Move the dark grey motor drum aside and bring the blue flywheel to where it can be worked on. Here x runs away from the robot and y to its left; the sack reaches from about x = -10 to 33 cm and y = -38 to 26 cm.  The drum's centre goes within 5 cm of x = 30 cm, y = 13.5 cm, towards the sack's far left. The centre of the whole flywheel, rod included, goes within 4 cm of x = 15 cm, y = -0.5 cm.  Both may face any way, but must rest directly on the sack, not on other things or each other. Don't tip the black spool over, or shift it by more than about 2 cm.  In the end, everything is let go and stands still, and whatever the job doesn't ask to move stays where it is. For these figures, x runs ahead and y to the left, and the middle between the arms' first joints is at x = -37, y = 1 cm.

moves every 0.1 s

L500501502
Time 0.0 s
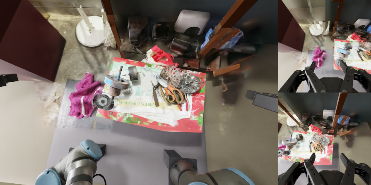C575 R576567264502587549600502493087 L395566281503586551600501492087

L502505508499499499500
L504511518497498498500
L509519528495498497500
L515526538493497496500
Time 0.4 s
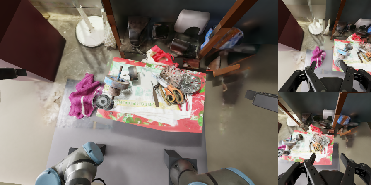C575 R576567264502587549600502493087 L397571288505588547600498494087

L524533545493496496500
L534540551492495497500
L546548554493495498500
L558555554493495499500
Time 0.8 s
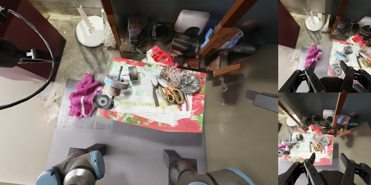C575 R576567264502587549600502493087 L411587307505592539600494501087

L571561550494494500500
L581566543494494501500
L589569535496494502500
L593570524498495503500
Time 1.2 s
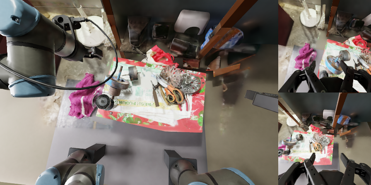C575 R576567264502587549600502493087 L441611322501594533600496509087

L593568513499495503500
L588564503500495503500
L578557496501496502500
L565548491501497502500
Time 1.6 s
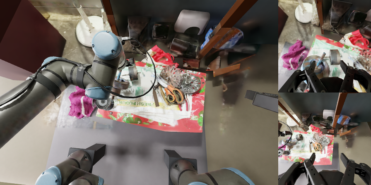C575 R576567264502587549600502493087 L472634322496594533599499514087

L548536491501498501500
L530523493
L513510497
L503503499
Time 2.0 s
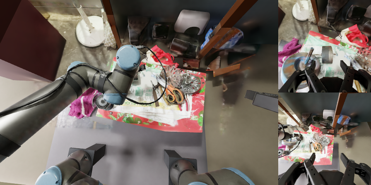C575 R576567264502587549600502493087 L482642320495594533599500516087

hold
hold
hold
L500505502500499500488
L501510503500499500488
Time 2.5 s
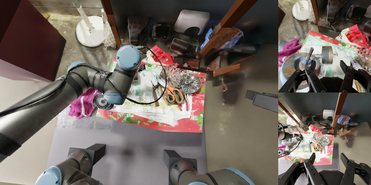C575 R576567264502587549600502493087 L482643320495594533599500516081

L501514504500499500489
L500514504
L500514504
L500514505
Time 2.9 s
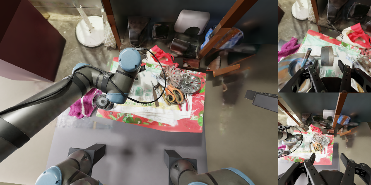C575 R576567264502587549600502493087 L483648322495594533599500517075

L500514505
L499514505
L499514505
L499514505
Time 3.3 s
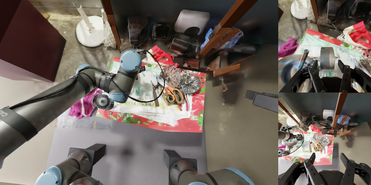C575 R576567264502587549600502493087 L483653324495594533599500517075

L499512504
L499510503
L499508503
L500507503
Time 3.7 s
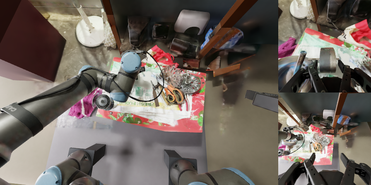C575 R576567264502587549600502493087 L482657325494594533599500517075

L500504502500500500460
L500501501500500500460
L500499501500500500460
L500499500500500500460
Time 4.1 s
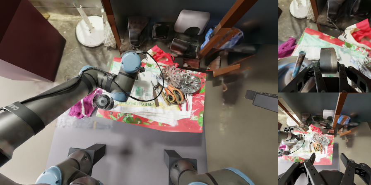C575 R576567264502587549600502493087 L482658325494594533599500517053

L500499500500500500460
L500499500500500500460
L500499500500500500460
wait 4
L501498501
L501498501
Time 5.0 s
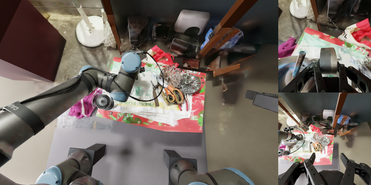C575 R576567264502587549600502493087 L482657325494594533599500517053

L501495503
L501493505
L502489511
L503487515
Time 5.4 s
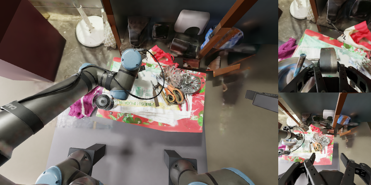C575 R576567264502587549600502493087 L483654327494594533599500517053

L503486518
L503487518
L504482524
L506477530
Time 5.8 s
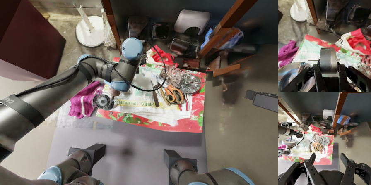C575 R576567264502587549600502493087 L485648335494594533599500517053

L506475532
L506477530
L503487518
L501496508
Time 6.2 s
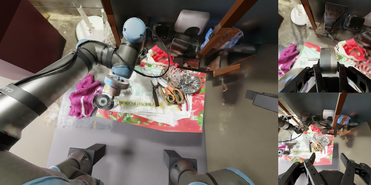C575 R576567264502587549600502493087 L487641344494594534599500517053

L499502500
hold
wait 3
L481509505
L438528514
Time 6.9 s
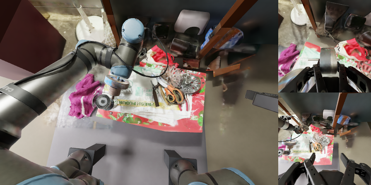C575 R576567264502587549600502493087 L482643345494594533599500516053

L399544518
L406538512
L451518504
L489502501
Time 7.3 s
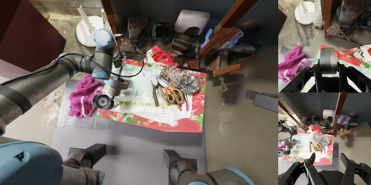C575 R576567264502587549600502493087 L455655349494594533599500517053

L501497501
L501498500
L501498500
L501498500
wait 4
L500503500
L500506500
L500508500
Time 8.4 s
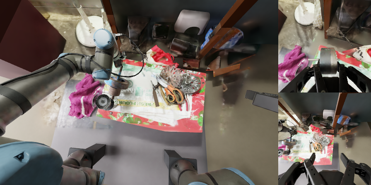C575 R576567264502587549600502493087 L455655350494594534599500517053

L500510499
L500509499
L500509499
L500506499500500500519
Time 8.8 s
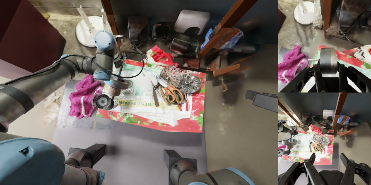C575 R576567264502587549600502493087 L455657350494594534599500517053

L500504499500500500519
L500503499500500500519
L500503498499500500512
L500503498
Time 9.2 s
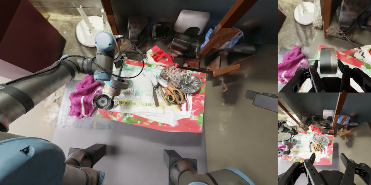C575 R576567264502587549600502493087 L455658350494594534599500517072

L500503499
hold
hold
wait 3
L500492497
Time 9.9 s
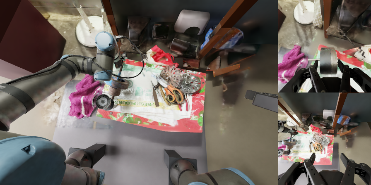C575 R576567264502587549600502493087 L455658349494594533599500517072

L500484494
L501468488501500500515
L501459483501500500515
L500452478500500500514
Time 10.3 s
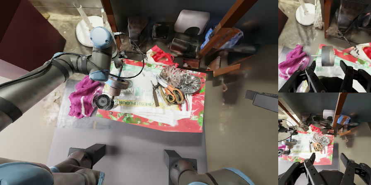C575 R576567264502587549600502493087 L456647345495594534599500517087

L499452476
L499460480
L499468484
L499483492
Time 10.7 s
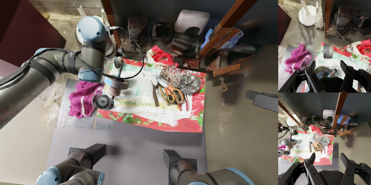C575 R576567264502587549600502493087 L455633338495594533599500517087

L499492496
hold
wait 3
L499499497501499499500
L498498491502494496500
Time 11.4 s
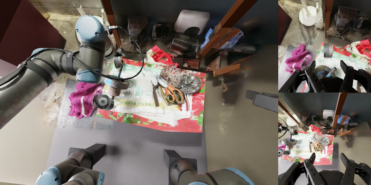C575 R576567264502587549600502493087 L455632337495594534598499518087

L496497480503486490500
L493497470504479485500
L492497462504475481500
L493498456504472479500
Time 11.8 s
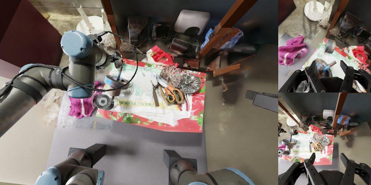C575 R576567264502587549600502493087 L453631326504593538588479542087

L495499452504470477500
L497501450504470477500
L498503451503472477500
L500504454501475478500
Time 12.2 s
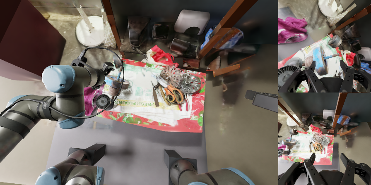C575 R576567264502587549600502493087 L451632307515588545557455569087

L501504460501479481500
L502504469500484485500
L501503481500490491500
L501501492500495496500
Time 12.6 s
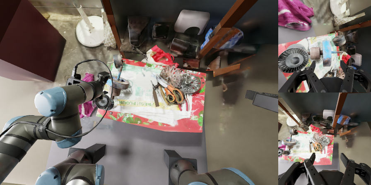C575 R576567264502587549600502493087 L452633297521585548535447577087

hold
hold
hold
hold
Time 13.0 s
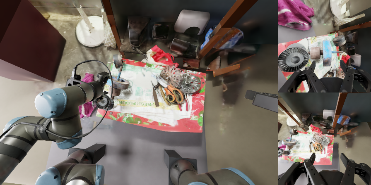C575 R576567264502587549600502493087 L452633297521585549534447578087

L500505502500500500482
L501509504500500500482
L502512506500501500484
L503512506
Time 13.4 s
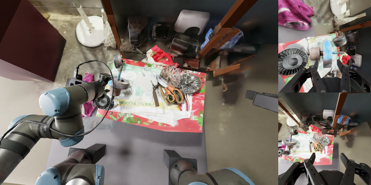C575 R576567264502587549600502493087 L452636298521585549535447577069

L503512507
L503512507
L502512507
L502511506
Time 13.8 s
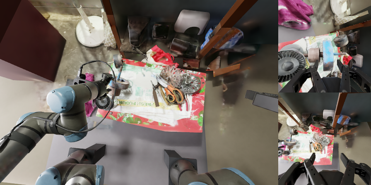C575 R576567264502587549600502493087 L453640301521585549535447577069

L502507504
L502506504
L502507504
L502507505
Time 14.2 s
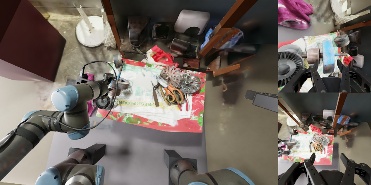C575 R576567264502587549600502493087 L454643302521585549535447577069

L502506504
L502505504
L501504503
L501503503
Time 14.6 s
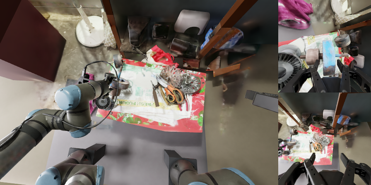C575 R576567264502587549600502493087 L454645303521585549535447577069

L501503503
L501503503500500500460
L500501502500500500460
L500500501500500500460
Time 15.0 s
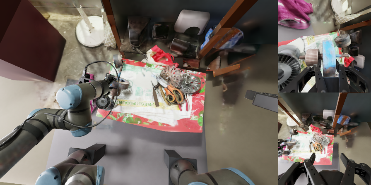C575 R576567264502587549600502493087 L455646304521585549535447577046

L500499501500500500460
L499501500499500500460
L499501500499500500460
L500501499500500500460
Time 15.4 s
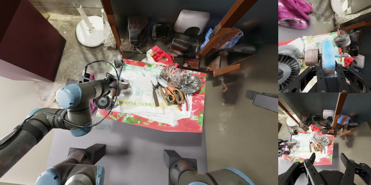C575 R576567264502587549600502493087 L455646304522585548535447577041

L500501499
hold
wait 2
L500500500
L500499500
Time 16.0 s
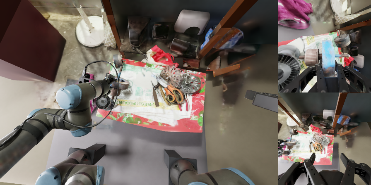C575 R576567264502587549600502493087 L455646304522585549535447577041

L500498500
L500497500
L500496501
L500495502
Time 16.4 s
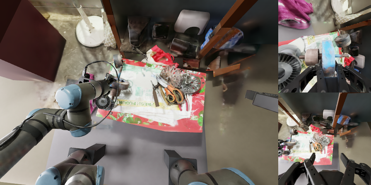C575 R576567264502587549600502493087 L455646303521585548535448578041

L500494503
L501493504
L501492504
L501491504
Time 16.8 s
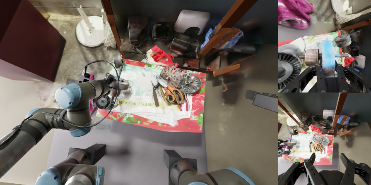C575 R576567264502587549600502493087 L455645303521586547535448578041

L501491504
L501491505
L501491505
L501491505
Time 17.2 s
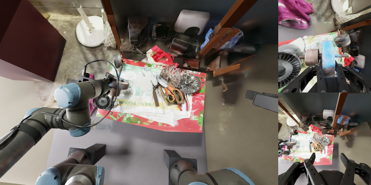C575 R576567264502587549600502493087 L455644303521586547535448578041

L501491504
L501491504
L500491504
L500491504
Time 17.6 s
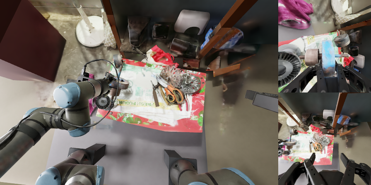C575 R576567264502587549600502493087 L455643303521586547535448578041

L500492504
L500493505
L500493505
L500494504
L501494504
L501494504
L500494504
L500494504
L505494505
L510494505
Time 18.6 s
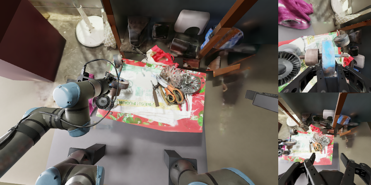C575 R576567264502587549600502493087 L456643303521586547535448578041

L514494505
L514494505
L515494506
L515494506
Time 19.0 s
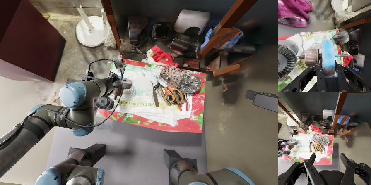C575 R576567264502587549600502493087 L461643304521586547535448578041

L515494506
L515495506
L515494506
L515494506
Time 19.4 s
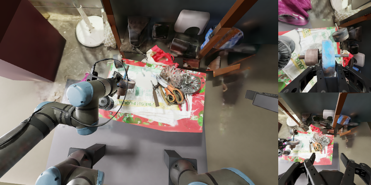C575 R576567264502587549600502493087 L466643304521586547535448578041

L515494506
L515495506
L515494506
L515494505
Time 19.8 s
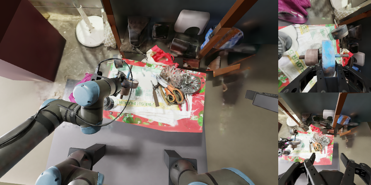C575 R576567264502587549600502493087 L471643305521586547535448578041

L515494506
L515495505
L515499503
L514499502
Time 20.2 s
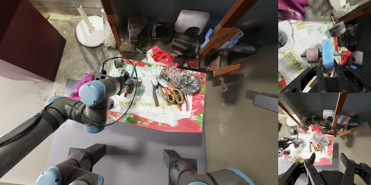C575 R576567264502587549600502493087 L476642306521585548535447577041

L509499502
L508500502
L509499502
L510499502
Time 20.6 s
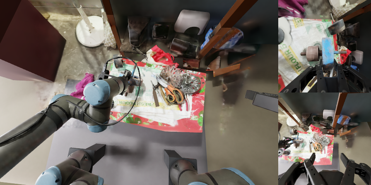C575 R576567264502587549600502493087 L479642306521585549535447577041

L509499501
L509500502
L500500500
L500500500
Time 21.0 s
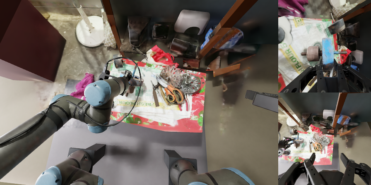C575 R576567264502587549600502493087 L479642305521585548535447577040

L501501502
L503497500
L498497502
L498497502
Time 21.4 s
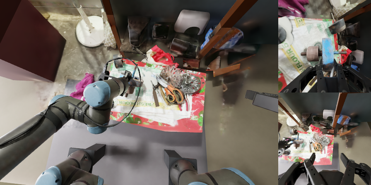C575 R576567264502587549600502493087 L479642305521585548535447578040

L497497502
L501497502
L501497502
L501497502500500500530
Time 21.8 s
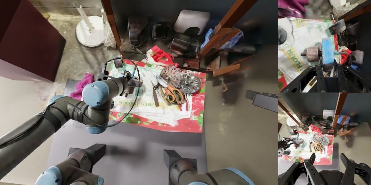C575 R576567264502587549600502493087 L478642305521585548535447578040

L500497502500500500530
L500498501500500500530
L500500500500500500521
L500502499500500500509
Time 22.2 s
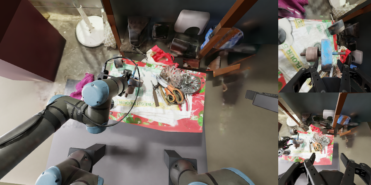C575 R576567264502587549600502493087 L478641305521585549535447577070

hold
hold
hold
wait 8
L498503501
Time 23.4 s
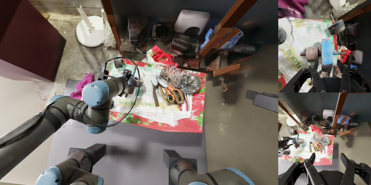C575 R576567264502587549600502493087 L478641305521585548535447577070

L497506503
L497506503
L498505503
L498505503
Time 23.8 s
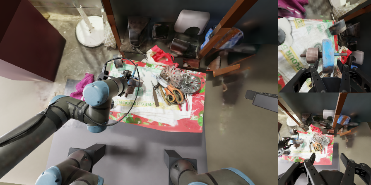C575 R576567264502587549600502493087 L478643306521585548535447577070

L498505503
L499504503
L500504503
L500504504
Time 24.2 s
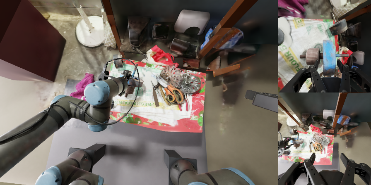C575 R576567264502587549600502493087 L478645306521585548535447577070

L500503504
L500501503500501500460
L500500502500501500460
L500499501500500500460
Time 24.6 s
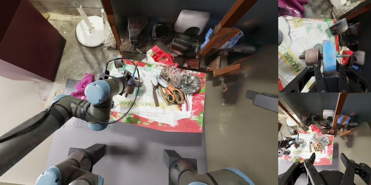C575 R576567264502587549600502493087 L478646307522585548536447577046

L500499501500500500460
L499500500500500500460
L499500500500500500460
L499500500500500500460
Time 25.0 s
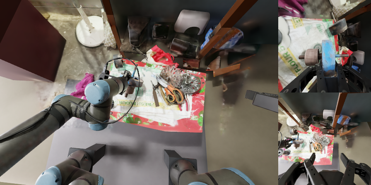C575 R576567264502587549600502493087 L478646307522585548536447577041

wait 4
L499499500
hold
L499497500
L500496501
L500496502
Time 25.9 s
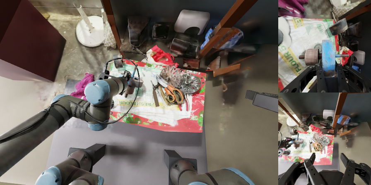C575 R576567264502587549600502493087 L478646307522585548536448577041

L500495503
L500494503
L500493503
L501492503
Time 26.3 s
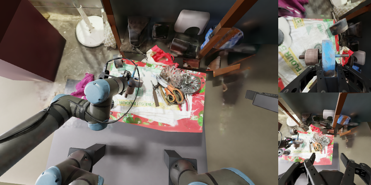C575 R576567264502587549600502493087 L478646307521586547536448578041

L501491504
L501490505
L501489505
L501489505
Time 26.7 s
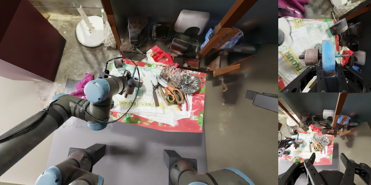C575 R576567264502587549600502493087 L478645307521586547536449578041

L501489505
L501489505
L501489505
L501489505
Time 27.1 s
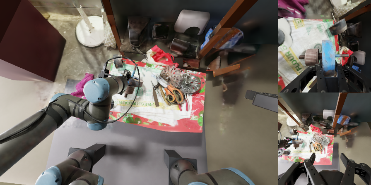C575 R576567264502587549600502493087 L478644307521586546536449578041

L501489505
L501490504
L501491504
L501492504
L501492504
L501492504
L501492504
L501492504
L501492504
L505492504
L509492504
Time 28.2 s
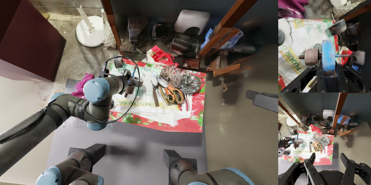C575 R576567264502587549600502493087 L478643307521586547536449578041

L510492504
L509494504
L508494503
L509493503
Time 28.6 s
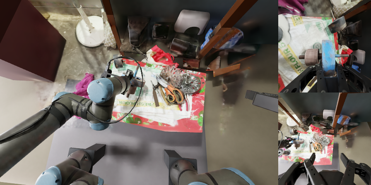C575 R576567264502587549600502493087 L481644306521586547536449578041

L507492504
L507492505
L507494504
L507493504
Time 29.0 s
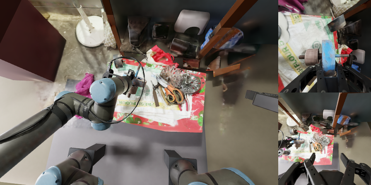C575 R576567264502587549600502493087 L483643306521586547536449578041

L506493504
L506492505
L505493504
L504493504
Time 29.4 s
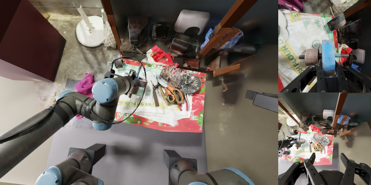C575 R576567264502587549600502493087 L485643306521586547536449578041

L503493504
L504493504
L505493504
L505492505
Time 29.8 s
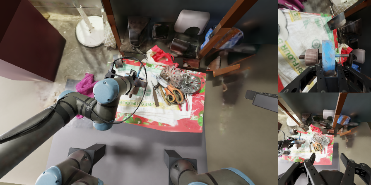C575 R576567264502587549600502493087 L486644306521586547536449578041

L504492505
L504493504
L504493504
L504493504
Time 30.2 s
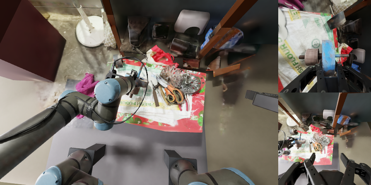C575 R576567264502587549600502493087 L487643306521586547536449578041

L504492504
L504494503
L505493504
L504493505
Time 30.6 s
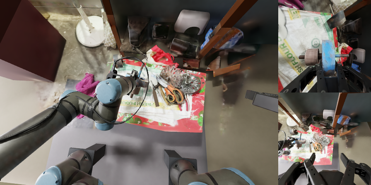C575 R576567264502587549600502493087 L488644306521586547536449578041

L503492505
L501493504
L501493504
L501493504
L501493504
L501493504
L501493504
L501493504
L501495504
L501497504
L501498504
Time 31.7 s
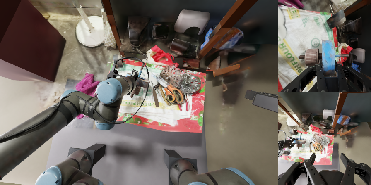C575 R576567264502587549600502493087 L488644306521586547536449578041

L501498504
L501498503
L501499503
L501498503
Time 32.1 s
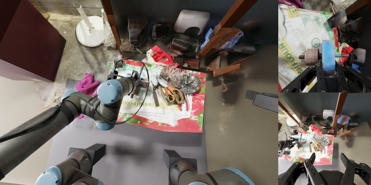C575 R576567264502587549600502493087 L488646306521586547536448578041

L501498503
L500499502
L500500501
L500500501501500499519
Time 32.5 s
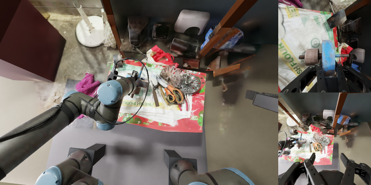C575 R576567264502587549600502493087 L488646307522585548536447577041

L500499501500500500519
L500499501500500500519
L500499501500500500512
hold
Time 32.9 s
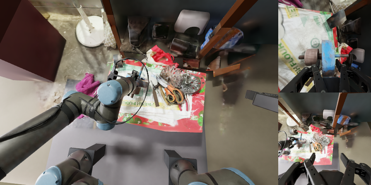C575 R576567264502587549600502493087 L488646307522585548536447577060

hold
hold
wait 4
L498492496
L496485491
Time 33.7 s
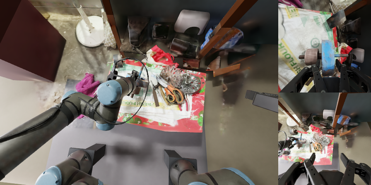C575 R576567264502587549600502493087 L488644306522585548536447577060

L493469485500500500527
L492460482500500500527
L493450483500500500526
L495447487500500500512
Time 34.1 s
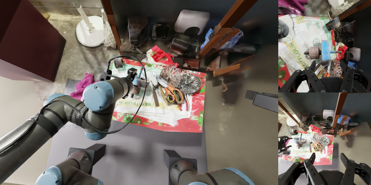C575 R576567264502587549600502493087 L485629300522585548536447577087

L497454492
L497464494
L498483497
L499492499
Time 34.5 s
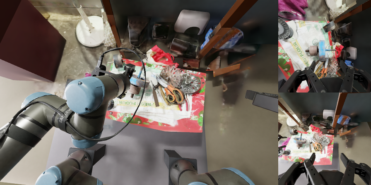C575 R576567264502587549600502493087 L484618298522585548536447577087

hold
hold
hold
hold
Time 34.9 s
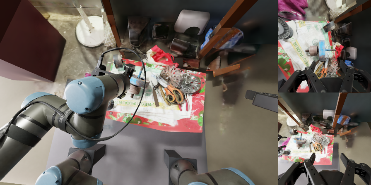C575 R576567264502587549600502493087 L484617298522585548536447577087

hold
hold
hold
hold
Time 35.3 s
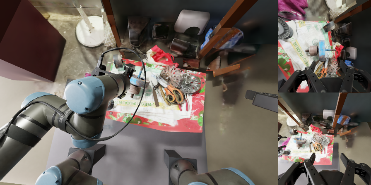C575 R576567264502587549600502493087 L484617298522585548536447577087

hold
hold
hold
hold
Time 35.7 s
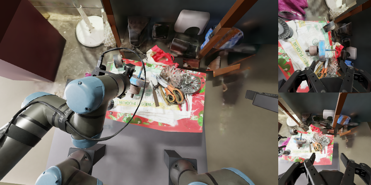C575 R576567264502587549600502493087 L484617298522585548536447577087

done
